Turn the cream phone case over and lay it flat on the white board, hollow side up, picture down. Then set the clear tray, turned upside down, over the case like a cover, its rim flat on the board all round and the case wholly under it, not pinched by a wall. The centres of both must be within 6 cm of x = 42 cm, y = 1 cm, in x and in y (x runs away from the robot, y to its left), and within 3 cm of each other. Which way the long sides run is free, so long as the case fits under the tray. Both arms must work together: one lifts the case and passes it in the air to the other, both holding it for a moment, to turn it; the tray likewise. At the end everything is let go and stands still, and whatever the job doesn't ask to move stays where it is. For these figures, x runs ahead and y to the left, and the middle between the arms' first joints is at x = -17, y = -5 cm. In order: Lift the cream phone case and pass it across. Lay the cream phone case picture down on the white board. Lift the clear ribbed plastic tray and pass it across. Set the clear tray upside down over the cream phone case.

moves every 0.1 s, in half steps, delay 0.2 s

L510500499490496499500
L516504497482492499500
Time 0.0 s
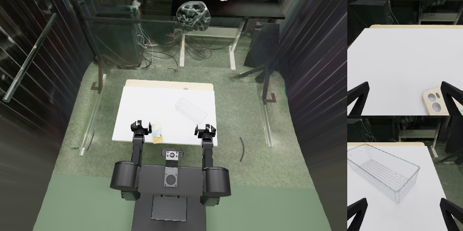C562 R561800392503534594600502497099e566800271 L448803400504537593600500496099e434800281

L540490498476488497500
L554486497470486496500
L568478500470486494500
L566482498468486494500e552502561
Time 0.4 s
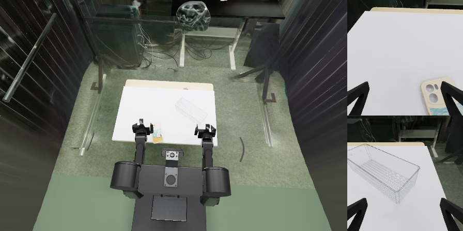C562 R561800392503534594600502497099e566800271 L455805398495558581600499506099e442801287

L568490498468486494500e540498562
L564502496468488498500
L556540499472490496500
L548574497476494495500e515496519
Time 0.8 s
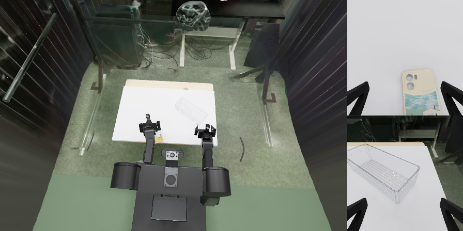C562 R561800392503534594600502497099e566800271 L464802397489574566598499517099e450801295

L520580493482496501500e481500509
L504566494488502505500
L494536498494500504500
L496520496
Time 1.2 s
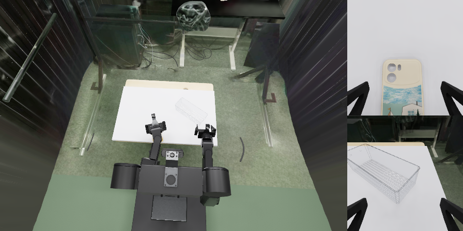C562 R561800392503534594600502497099e566800271 L471813397490581558598498520099e454800299

L496510496
L496508496
L496508496
L496508496
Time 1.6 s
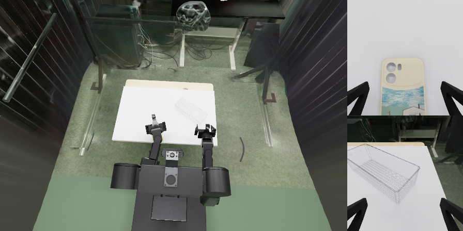C562 R561800392503534594600502497099e566800271 L471815397490582557598498521099e454800300

L496504498
L496502498
hold
hold
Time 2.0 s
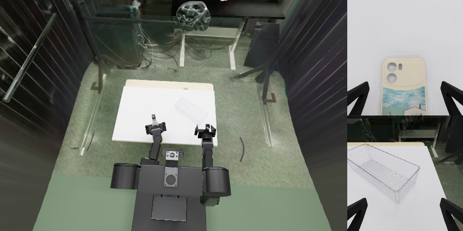C562 R561800392503534594600502497099e566800271 L471815397489582557598499520099e453800299

L498506496
L500510494500498500500
L500520492
L502526492e470500502
L502530494e464498506
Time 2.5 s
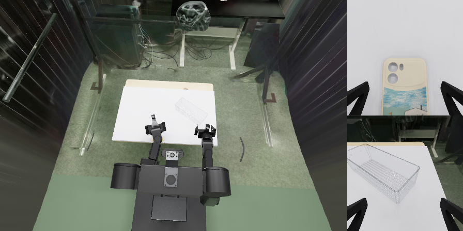C562 R561800392503534594600502497099e566800271 L470817397488581557598499521099e452800299

L496530500
L502528500
L506528498
L506522496e482498505
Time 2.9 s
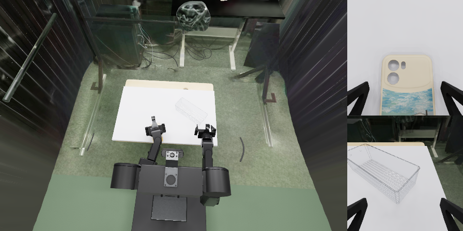C562 R561800392503534594600502497099e566800271 L470822396488581557598500521099e448800300

L504518494e476498507
L500506500
hold
hold
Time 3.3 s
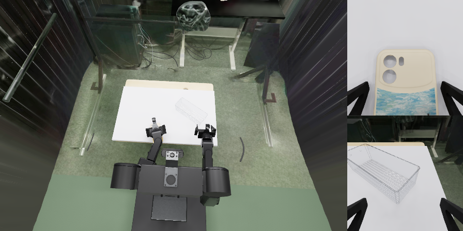C562 R561800392503534594600502497099e566800271 L470825395488582556598500521099e446800300

hold
R494494502497496510500 L502500502500500500460
R488488505493492518500 L502500500500500500460
R487470511492490529500 L502500500500500500460
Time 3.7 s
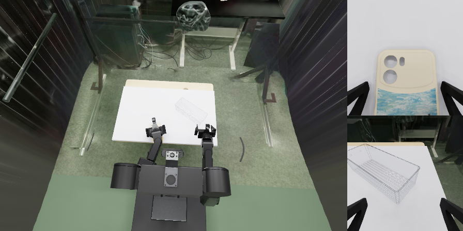C562 R560801392500537593600505498099e566800272 L470825396488582557598500522085e445800300

R485454517492486537500 L502500502500500500460
R487448519492486539500 L504472504500500498460e481496517
R489452517490486537500 L504444506502500496460e478494527
R489456517490486537500 L513406517511508475490
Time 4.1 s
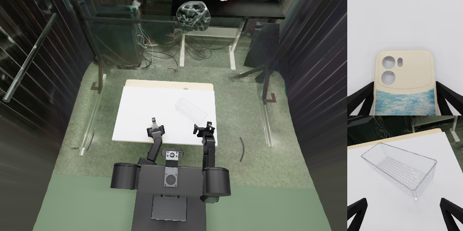C562 R553796394476544587593536507099e567800278 L471824395488583554598499522081e444800302

R487458517490486539500 L518378529517508451490
R485464517488488539500 L508376540523504445490
R481472519486488539500 L503390546522502441490
R471476522486486541500 L506416540517504443490
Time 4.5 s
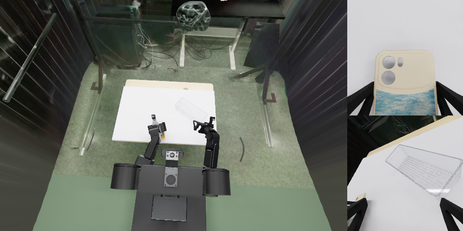C562 R550789395457542580580558513099e567800285 L478809398517580557594470514081e442799305

R461476524487486543500 L511426543515504443490e499496518
R454478527485486543500 L519430549513504441490e508494526
R450480529485486543500 L519440551509504443490
R436484534485484545500e487492547 L525454557503504442490
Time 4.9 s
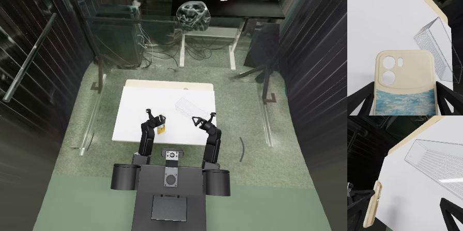C562 R543784399437535570559580513099e564799294 L484795405554559560572431503081e443798308

R426492538485484545500e491490547 L540464560500504440490
R416504537482480539500 L550464569498506440490
R414500541482482541500 L557470575496506440490e530478562
R410496539484484541500 L561474579495506448490e520472569
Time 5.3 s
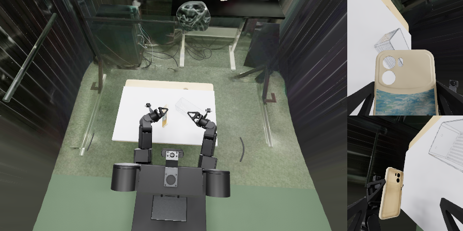C562 R531781405422520559530595509099e560798303 L493784416577528556536407498081e449796316

R420498535484484539500e485486543 L559490575494506462490
R443502525488488529500e508488532 L552492557494506468490
R461516518491490511500 L543496542495504478490
R491510513494498504500 L513502521495500490490e493488520
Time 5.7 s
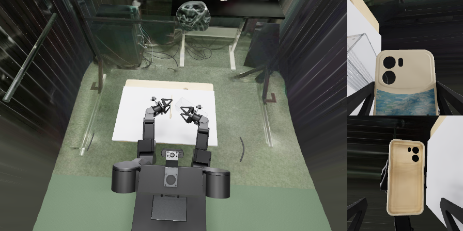C562 R513778411413501548503600503099e554796310 L505778430585503552505400498081e454791327

R498504508 L499504510e484496507
R500500504 L496504500
R500498504 L494502502
R500500504 L496500500
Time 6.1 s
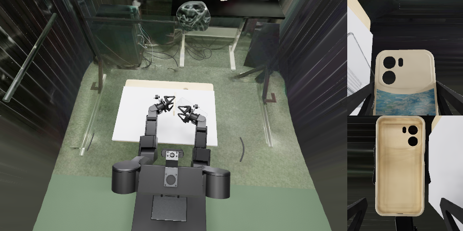C562 R513780412412501548501600500099e555795312 L507778433586499552499400500081e455789331

R500498504 L496500500
L496498500
L496498500
hold
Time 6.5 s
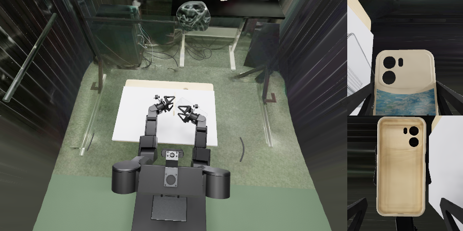C562 R513779412412501548501600500099e555795313 L507778433585500552500400500081e455789331

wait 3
R496496506
R493494512
R483494521498500500500
R473496524e513488523
R463498522e513488523
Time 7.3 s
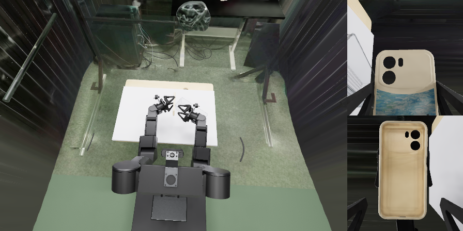C562 R513779415413501549501600500099e555794315 L507778433585500552500400500081e455789331

R465506516
R489512517
R491510511
R490506505e514496505
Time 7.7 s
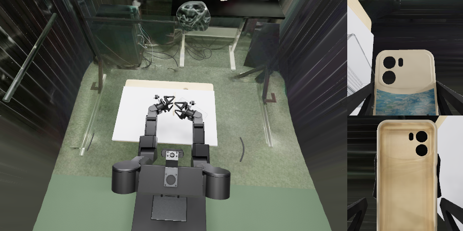C562 R506778420412500548500600499099e555792319 L507778433585500552500400500081e455789331

R494504500e516498503
R500504496
R510506501
R510504501
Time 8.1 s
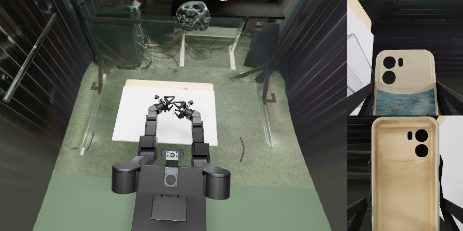C562 R504778420412500547499600499099e556791320 L507778433585500552500400500081e455789331

R510504501
R508504500
R504502500
hold
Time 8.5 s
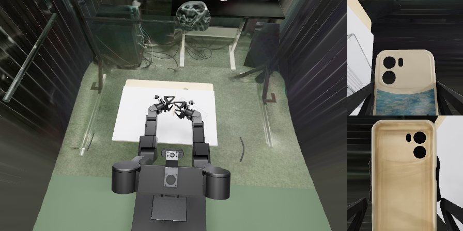C562 R505778420412501548500600499099e557791320 L507778433585500552500400500081e455789331

hold
R500500500500500500460
R500500500500500500460
R500500500500500500460
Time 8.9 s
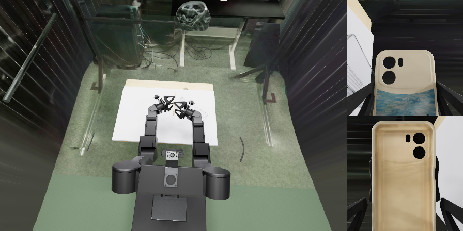C562 R505778420412501548500600499083e557791320 L507778433585500552500400500081e455789331

R500500500500500500460
R500500500500500500460
R500500500500500500460
hold
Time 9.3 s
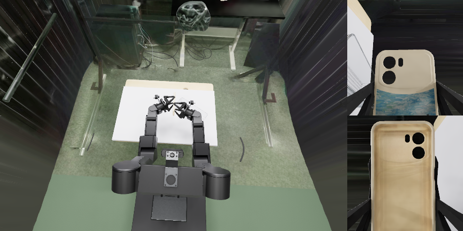C562 R505778420412501548500600499081e557791320 L507778433585500552500400500081e455789331

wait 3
L500500500500500500520
L500498500500500500520
L490500501500500500518
Re518496503 L482500501e466500504
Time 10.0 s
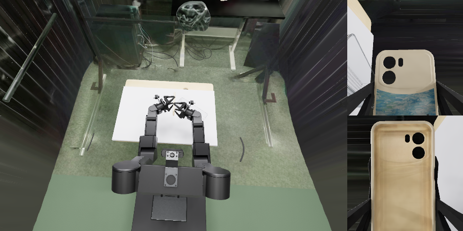C562 R505778420412501548500600499081e558791320 L507778433585500552500400500096e454789332

R516502499501498486490e543490507 L468500502e454500503
R532504496502494472490 L460504496
R518502503509494455490 L449502493
R490502507513490445490 L441500491
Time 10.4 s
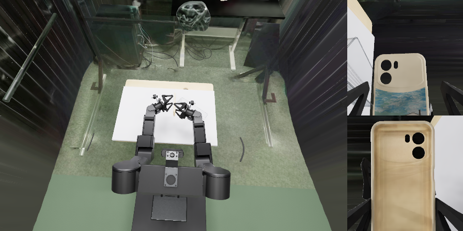C562 R510782420413514547515599498081e563789323 L501778433585501552501400499099e448789332

R460506504511486443490 L427504492
R454512505511486443490 L419502493
R456514505511486443490 L423500489
R456518505509488441490 L427500486
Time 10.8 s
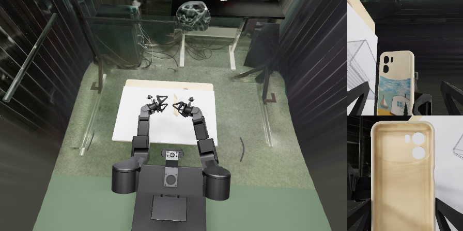C562 R506786421420543542549587504081e569783330 L490778432586501551502400499099e442789330

R458520507509488441490 L427498482
R454522505507486444490 L425500480
R454536505505486444490 L425500478
R450546503505486444490 L427500478
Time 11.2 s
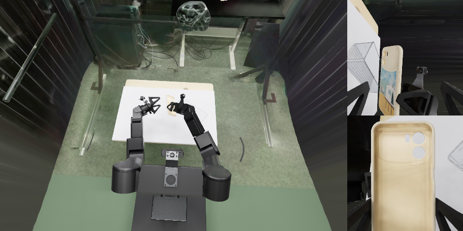C562 R500791423443572541581557513081e568775341 L477778429586501551501400499099e434790327

R446566499505486444490 L427500478
R448582499503486444490 L427498478
R466600496499490456490 L433498482
R480604497500494466490 L437500482
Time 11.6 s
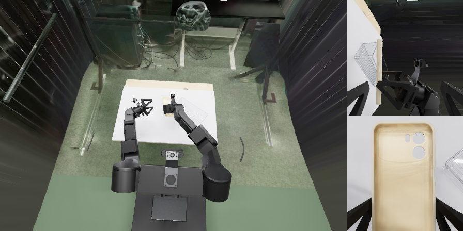C562 R495803424474587541596518521081e561767349 L464779424586501551501400500099e427790323

R494586496499498476490 L453500487
R491566490497498484490 L463500490e467496484
R483532491500498494490 L482498493e477496489
R479516489 L490506495
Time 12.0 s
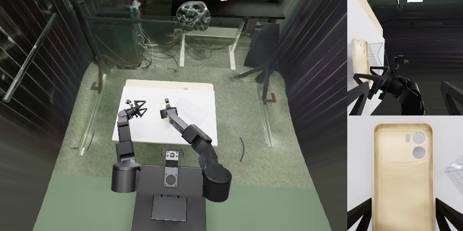C562 R495818426490590542597500523081e554765352 L455778422585499552499400499099e422789320

R479508491 L504504496
R477504491 L506502498
R477504491 L506502498
R477504491 L506502498
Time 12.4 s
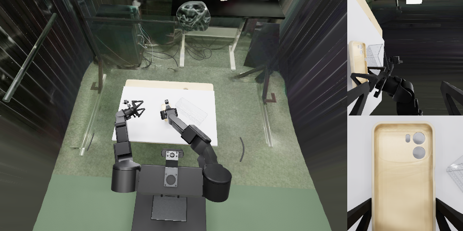C562 R495820425491591541597499523081e552766352 L452778422585501553501400500099e419789319

R481504491 L506502498
R492504494 L506502498
R498504498
hold
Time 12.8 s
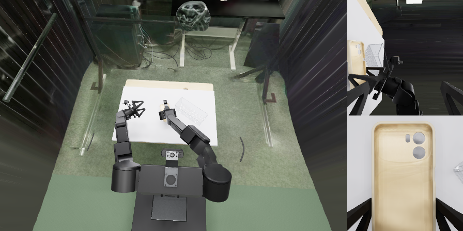C562 R492820424490591541597500524081e551766352 L453779422585500552501400500099e419789319

hold
hold
R498502500
R498506500
R500514498
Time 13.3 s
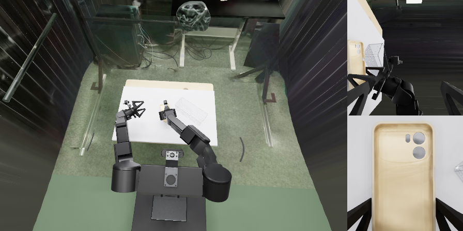C562 R492820424490591541597500524081e551766351 L453779422585500552501400500099e420789319

R500518498
R502522498
R500520498
R500516498
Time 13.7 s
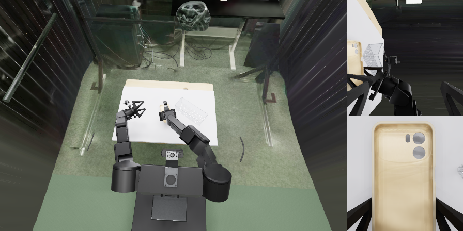C562 R492823424490590542597499525081e550766351 L453779422585500552501400500099e420789319

R500512498
R500506500e502492506
Re504492506
R504498502
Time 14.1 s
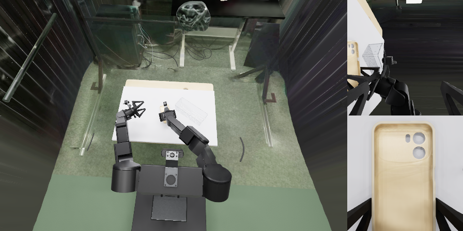C562 R491826424489591541597500524081e549767351 L453779422585500552500400500099e420789319

R508500504
R508498504
R508498504
R506498504
R504498504
R504498504
R504498502
R504498502
R504498504
R504498502
R504500502
hold
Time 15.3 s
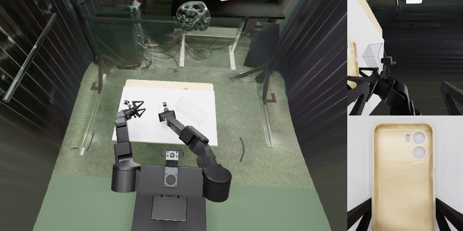C562 R491825424489591541597500525081e549766351 L453779421585500552500400500099e420789319

hold
hold
hold
R500500500500498500520
R500500500500498500520
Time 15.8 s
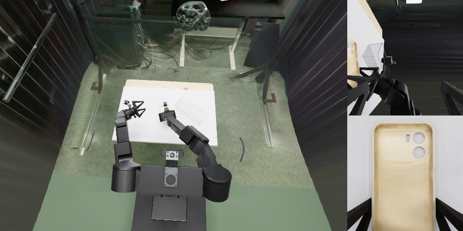C562 R492825424490591541597500525081e550766351 L453779421585500552500400500099e420789319

R502500500500500500519
R500500500500500500505
hold
hold
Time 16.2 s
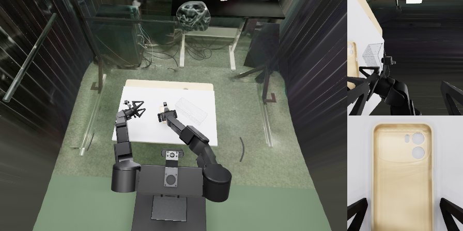C562 R492826424490591541597500525099e550766351 L453779421585500552500400500099e420789319

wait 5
R500470500
R500442500500496500500
R500394508504488500500
R505366510504486500500
R541378516506468500500
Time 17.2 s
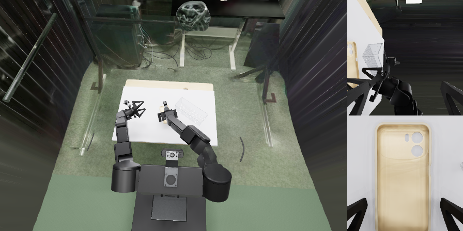C562 R493818422490592537596500527099e555763353 L453779421585500552500400500099e420789319

R577406515506454498500
R631458516502454494500
R643488515498452492500
R629500514498456492500
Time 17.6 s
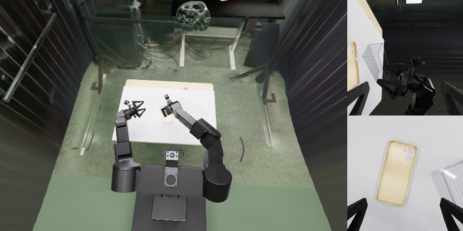C562 R505800424480592533583498556099e571754356 L453779421585500552500400500099e420789319

R615504519500462492500
R575526514498480494500
R541546510498494494500
R508536502
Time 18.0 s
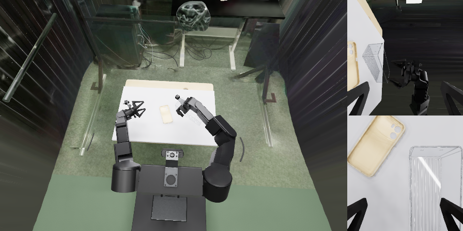C562 R527801427475593526563496578099e587746354 L453779421585500552500400500099e420789319

R500522498
R492510498
R490508499
R492508498
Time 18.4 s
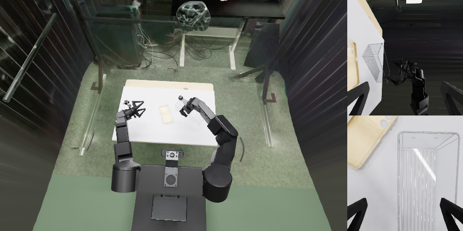C562 R529803427475594525562496578099e588745354 L453779421585500552500400500099e420789319

R490508499
R490508497
R492506496
R498504498
hold
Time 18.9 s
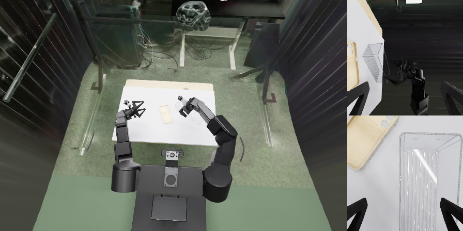C562 R527804426476594525562496579099e588746354 L453779421585500552500400500099e420789319

hold
hold
R500506498500500500460
R500512496500500500460
R502522494498500500460
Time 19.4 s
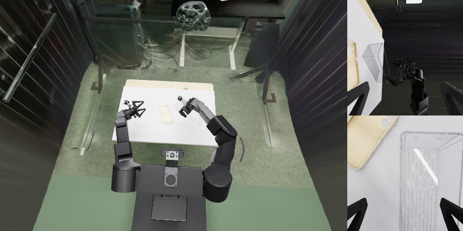C562 R527804426476594525562495578086e587746354 L453779421585500552500400500099e420789319

R502528494498500500479
R502534496500500500495
R500536496
R502536496
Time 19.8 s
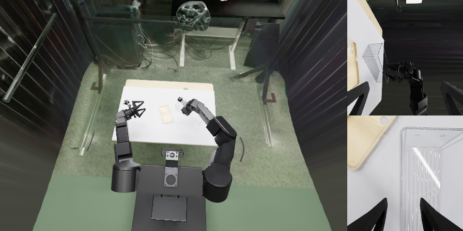C562 R527808426475593525562495578044e587748354 L453779421585500552500400500099e420789319

R502532498
R502524498
R502520498
R500512498
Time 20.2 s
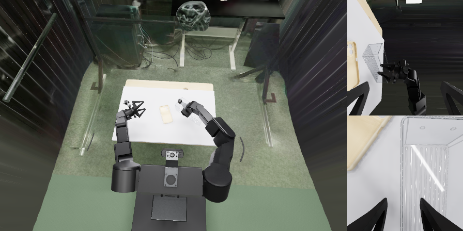C562 R527815426475593525562496578044e585749354 L453779421585500552500400500099e420789319

R502506498
hold
hold
R500502498498500498460
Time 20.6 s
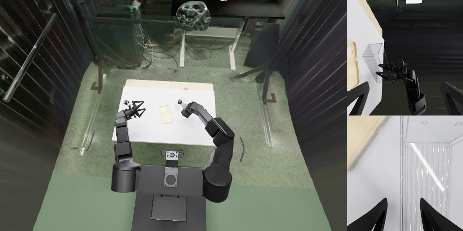C562 R527815426475594525562496578044e585750354 L453779421585500552500400500099e420789319

R500502498498500498460
R500500500500500500471
R500498500500500500491
hold
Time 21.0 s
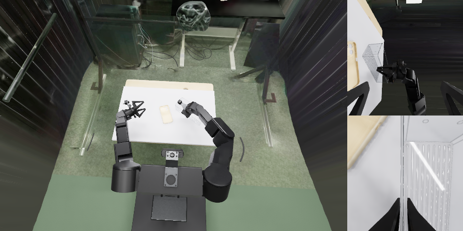C562 R527816426476594525562496578002e584750354 L453779421585500552500400500099e420789319

hold
R498470500
R496442500
R489398511489510515498 L514498495500504500500
R492360531482522527498 L527496488500508500500e492498498
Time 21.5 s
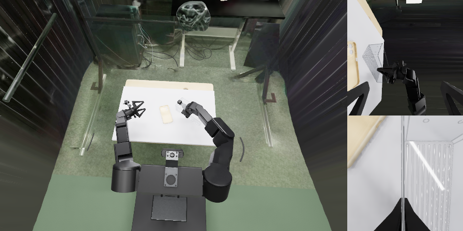C562 R526813423476595519562501578003e585748355 L453779421585500552500400500099e420789319

R503356554480530535498 L551494481500514500500e496498500
R501380550472534540498 L561500476500518502500
R509418542468538540498 L561496478500518500500
R498430536471536544498 L565494478500520500500
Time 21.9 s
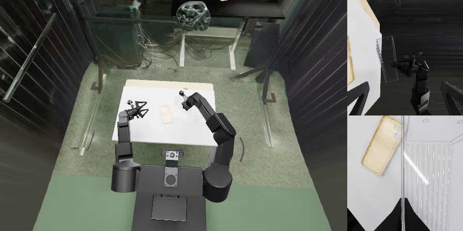C562 R525791428459591508572527564003e585744356 L461778419589500546500400499099e420789319

R500432532473536548498 L571492476502520500500
R502430532477536547498 L567490478502518500500
R501438524479534549498e518498493 L567488478500520500500e499492516
R499446516481534553498e523510485 L567488480500520500500e495490518
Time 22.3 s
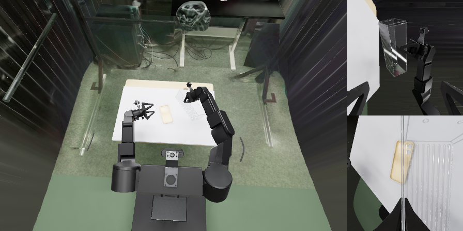C562 R525780433434575504571561535003e584744357 L473777414594499534500400499099e422790320

R510464507485534545498 L560490490502516504500
R516462501487534551498 L550488501502510502500
R504464492493532553498 L549490511502508500500
R489458489497532554498 L555496517500506500500e516488533
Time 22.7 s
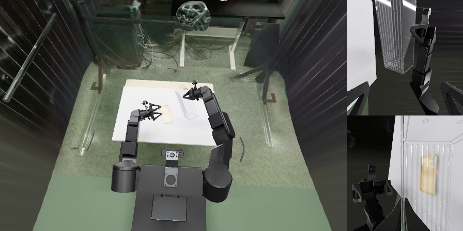C562 R523772435413547514548587509003e586750353 L485776410597499523499400499099e424789323

R479456479501528552498 L544502525e512486535
R473460478503526546498 L535508524
R469462478506518536498 L532508526
R461460480508510528498 L535508524
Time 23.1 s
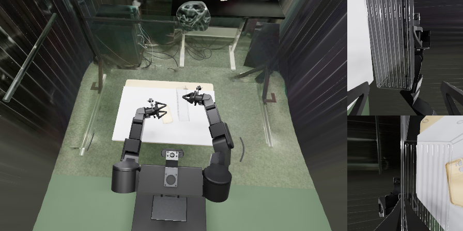C562 R521769434408517535517598496003e587764343 L494774413598498521498400498099e427787328

R475462489507504518498 L525506521
R492468496506500508498 L515506517
R502474502504500504498 L507508512
R502476502e492504500 L505506510
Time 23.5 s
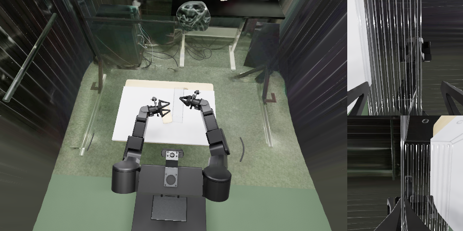C562 R516768431408507540506600497003e584771338 L499774416598498520498400499099e431786331

R502476502e492504500 L502506508
R498478502506500504498 L500504508
R494488498 L502504506
R496496498 L502506506
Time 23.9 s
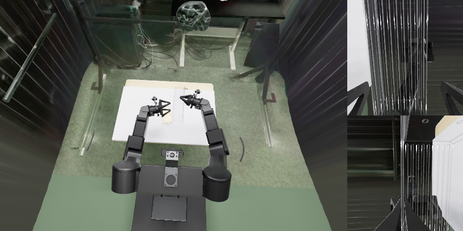C562 R516765431408505540505600499003e583772338 L500775416598498520498400499099e431786332

R498496498 L500504504
R500494500 L500502504
hold
hold
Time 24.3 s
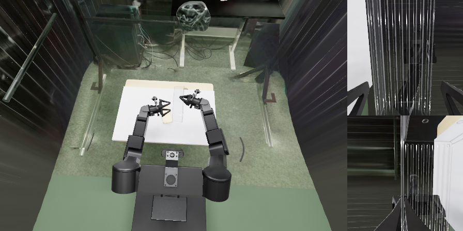C562 R516765431408504539504600499003e583772338 L500775417598499520499400499099e431786332

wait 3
L502502502
L506504504500502502500
L510502507
L515498511
L517500513
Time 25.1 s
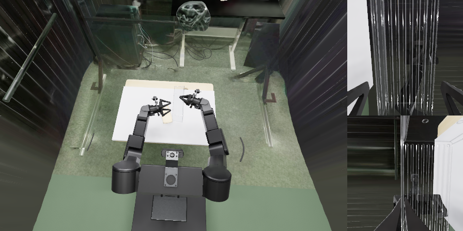C562 R516765431408504539504600500003e583772338 L501776418598500520500400500099e432785333

L521502513
L521502513
L519500513
L517500511
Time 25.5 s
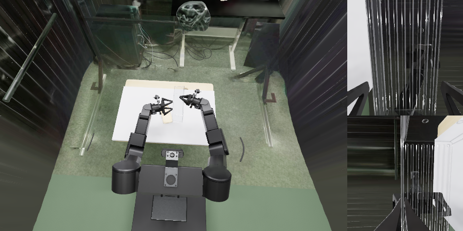C562 R516765431408504539504600500003e583772338 L505776420598500520500400499099e434784336

L517500511
L512502507
L508500506
L502500504
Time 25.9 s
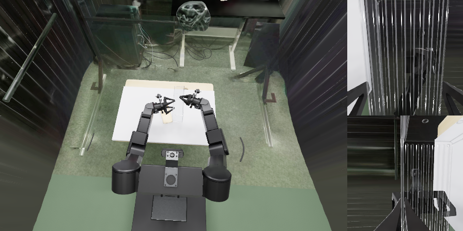C562 R516764431408504539504600500003e583772338 L508775422598500520500400499099e436783338

hold
hold
hold
L500500500500500500460
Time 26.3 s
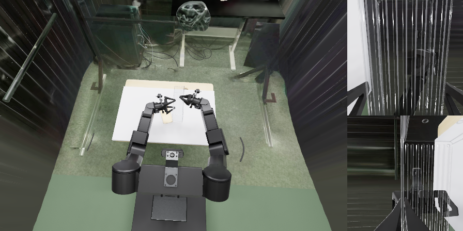C562 R516764431408504539504600500003e583772338 L508776423598500520500400500099e437783339

L500500500500500500460
L500500500500500500460
L500500500500500500460
L500500500500500500460
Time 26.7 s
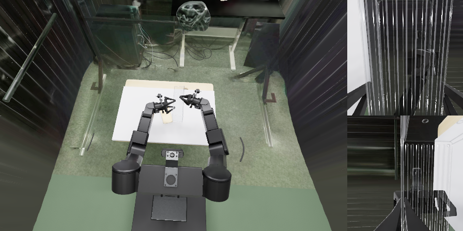C562 R516764431408504539504600500003e583772338 L508776423598500520500400500092e437783339

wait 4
R500502500500500500538
R500502500500500500538
R518504495498500500529
R537506488498500500510 L500494500
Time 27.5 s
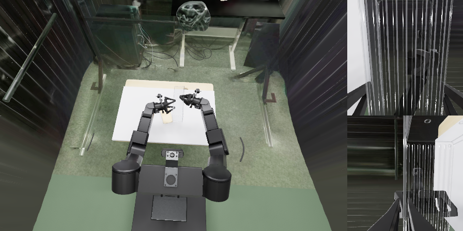C562 R516764431408504539504600500034e584771338 L508776423598500520500400500092e437783339

R569506480 L470496502500498508490
R597508472 L442498503499498518490
R610514467 L432498508502494540490
R602510462e545514447 L439498512501490558490
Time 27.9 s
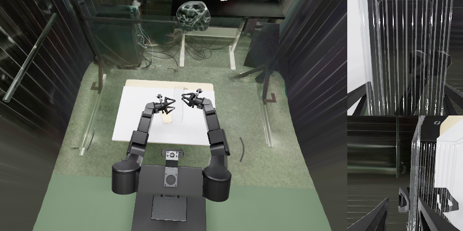C562 R524763429408503538503600501040e587772335 L505778423598506520505400503092e434781339

R586506459e535518448 L470484506504494560490
R576504463 L486478507506496560490
R560506468 L494484504503496558490
R549504475 L492492504503496558490
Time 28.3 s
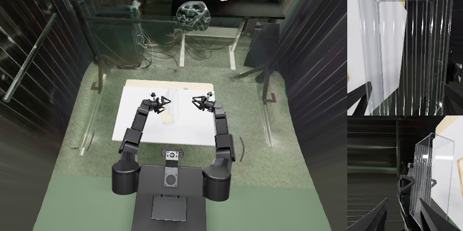C562 R540764422408503539504600500040e594774328 L496782425584548525548413510092e425774344

R527504480 L490496505502496560490
R515506487e499510486 L492498504500496560490
R511506489e495510488 L496500506500496560490
R506504494 L494508506498494560490
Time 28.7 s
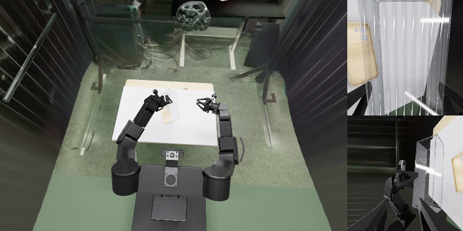C562 R546764420408504539504600500040e598774324 L494785426553580528580442515092e426762355

R491506490 L492526508494492562490
R491508490 L496542508494492562490
R496508494 L496572506495494548490
R496504496 L494596502496494532490
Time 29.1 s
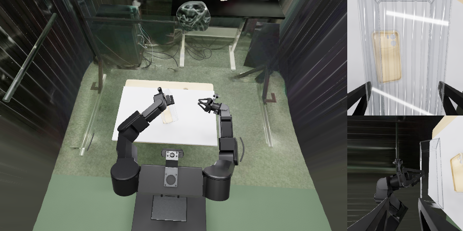C562 R547764420408504540504600500040e597774323 L493788427512595528596481521092e433750365

R498500498 L484592497493492520490
L485578491491494515490e526514496
L490538497496496508490e512502501
L494508500
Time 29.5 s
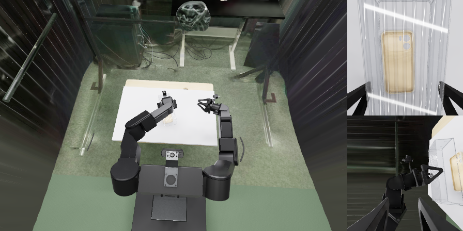C562 R547764419408504540504600500040e597775323 L492805427495597525597499524092e442749367

L498496506
L498496506
L498496504
L498496504
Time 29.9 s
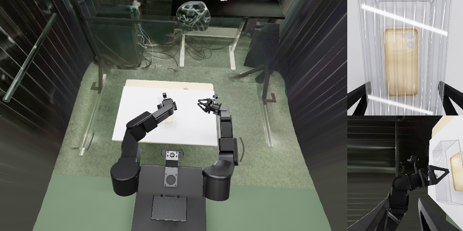C562 R547764419408504540504600500040e597775323 L492805427494597525597499524092e443749367

L498496502
hold
hold
hold
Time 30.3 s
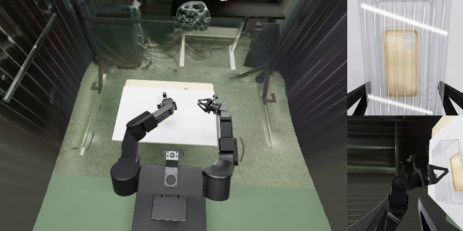C562 R547764419408504540504600500040e597775323 L492805428494597525597499524092e443749368

L496500500
L494502500
L492502498
L492504496502500500490
L490504497
L492506494
L496508492
L498508492
L498508492
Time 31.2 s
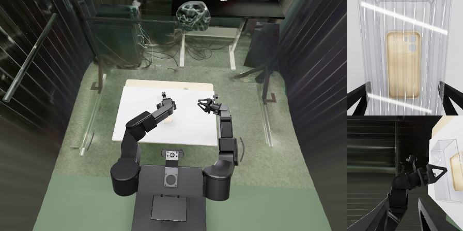C562 R547764419408504540504600500040e597775323 L491805428494596526597500525092e442749367

L498508494
L496508494
L498506494
L500502496
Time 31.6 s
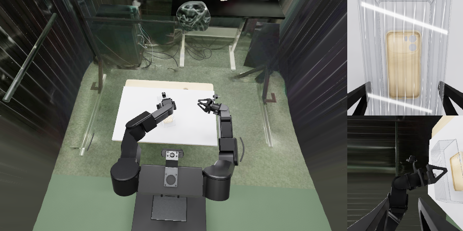C562 R547764419408504540504600500040e597775323 L491805428494596526597500524092e442749367

hold
hold
hold
hold
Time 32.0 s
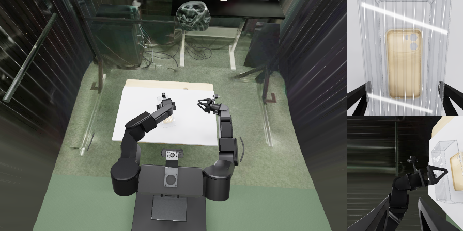C562 R547764419408504540504600500040e597775323 L490805427494596526597499524092e442750367

L500504498
L500506498
L498512498
L498514500
L498518500
L498520500
L498520500
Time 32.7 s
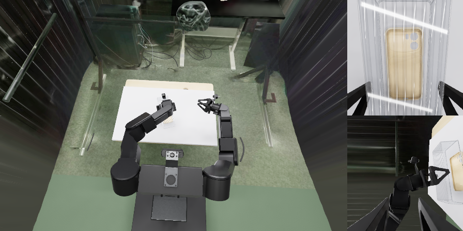C562 R547764419408504540504600500040e597775323 L490807427494596527597499523092e441751366

L498520502
L500516502
L504512500
L506508498
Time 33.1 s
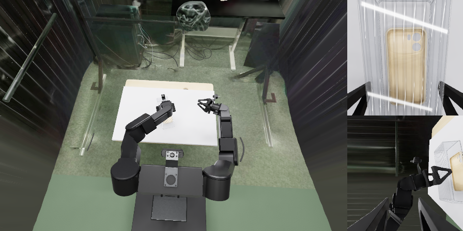C562 R547764419408504540504600500040e597775323 L489810427493596527597500524092e441752366

L506506500
L506504500
L504504500
L504502500
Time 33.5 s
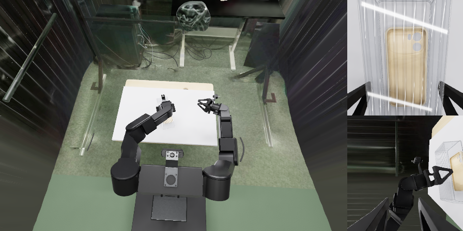C562 R547764419408504540504600500040e597775323 L489811427493596527597500524092e442753365

L504502500
hold
hold
hold
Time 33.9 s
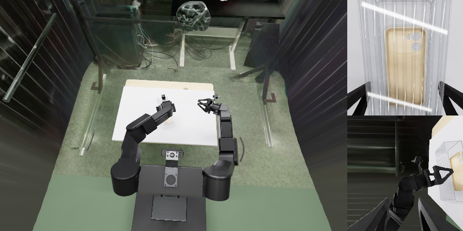C562 R547764419408504540504600500040e597775323 L490811427494596527597500524092e442753365

hold
L500500500500500500514
L500500500500500502509
L500500500500500500508
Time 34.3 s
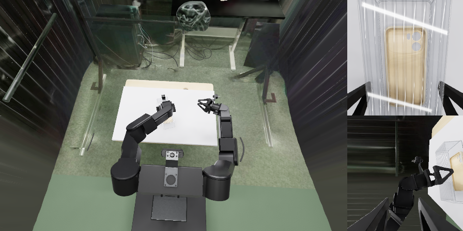C562 R547764419408504540504600500040e597775323 L490811427494596526597500525094e442753365

hold
hold
hold
hold
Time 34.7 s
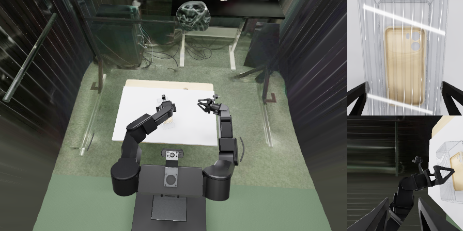C562 R547764419408504540504600500040e597775323 L490811427494596526597500524099e443752366

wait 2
L498496504
L498492506
L495488510
L493480514
L493474518
L495474518
L493464516
L493452514
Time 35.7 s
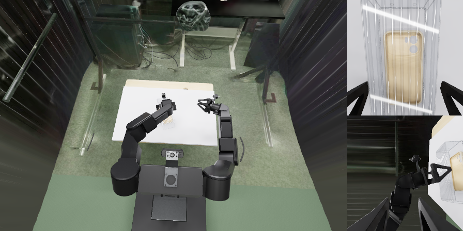C562 R547764419408504540504600500040e597775323 L490807429495596526597499524099e442750367

L473432510
L452422499
L442426493506504504500
L447434489506504504500
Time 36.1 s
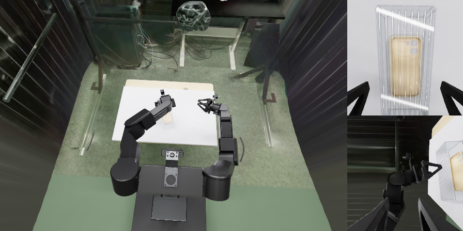C562 R547764419408504540504600500040e597775323 L484795430494597524596499526099e436742369

L467452486504504502500e450452505
L479464489504506502500e464454504
L488476497504506504500
L496490498
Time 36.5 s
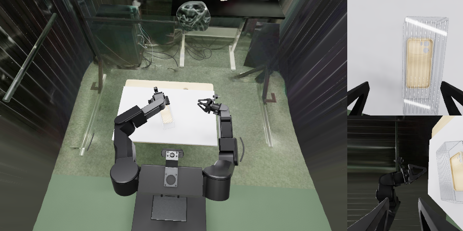C562 R547764419408504540504600500040e597775323 L477787428494597525597499526099e428736370

hold
hold
L502500496
hold
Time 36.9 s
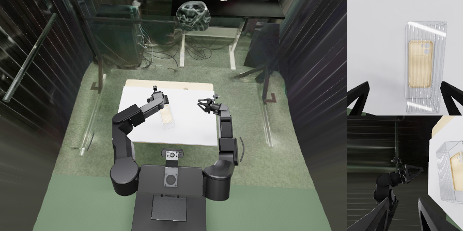C562 R547764419408504540504600500040e597775323 L477786428494596526597499525099e426734370

hold
hold
hold
hold
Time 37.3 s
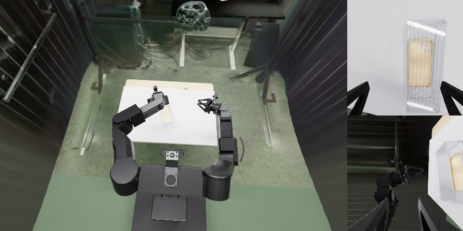C562 R547764419408504540504600500040e597775323 L477786428494596526597499524099e426734370

hold
hold
hold
hold
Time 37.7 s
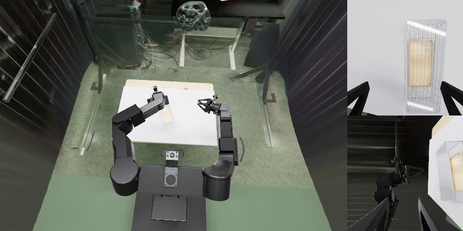C562 R547764419408504540504600500040e597775323 L477786428494596526597499524099e426734370

hold
hold
hold
hold
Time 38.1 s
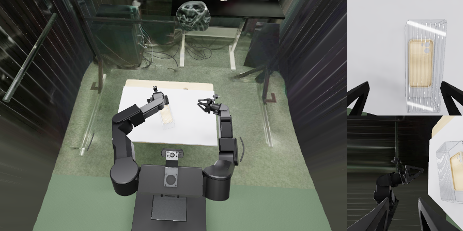C562 R547764419408504540504600500040e597775323 L477786428494596526597499524099e426734370

hold
hold
hold
hold
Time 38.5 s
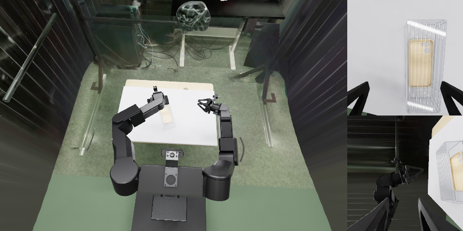C562 R547764419408504540504600500040e597775323 L477786428494596526597499524099e426734370

done
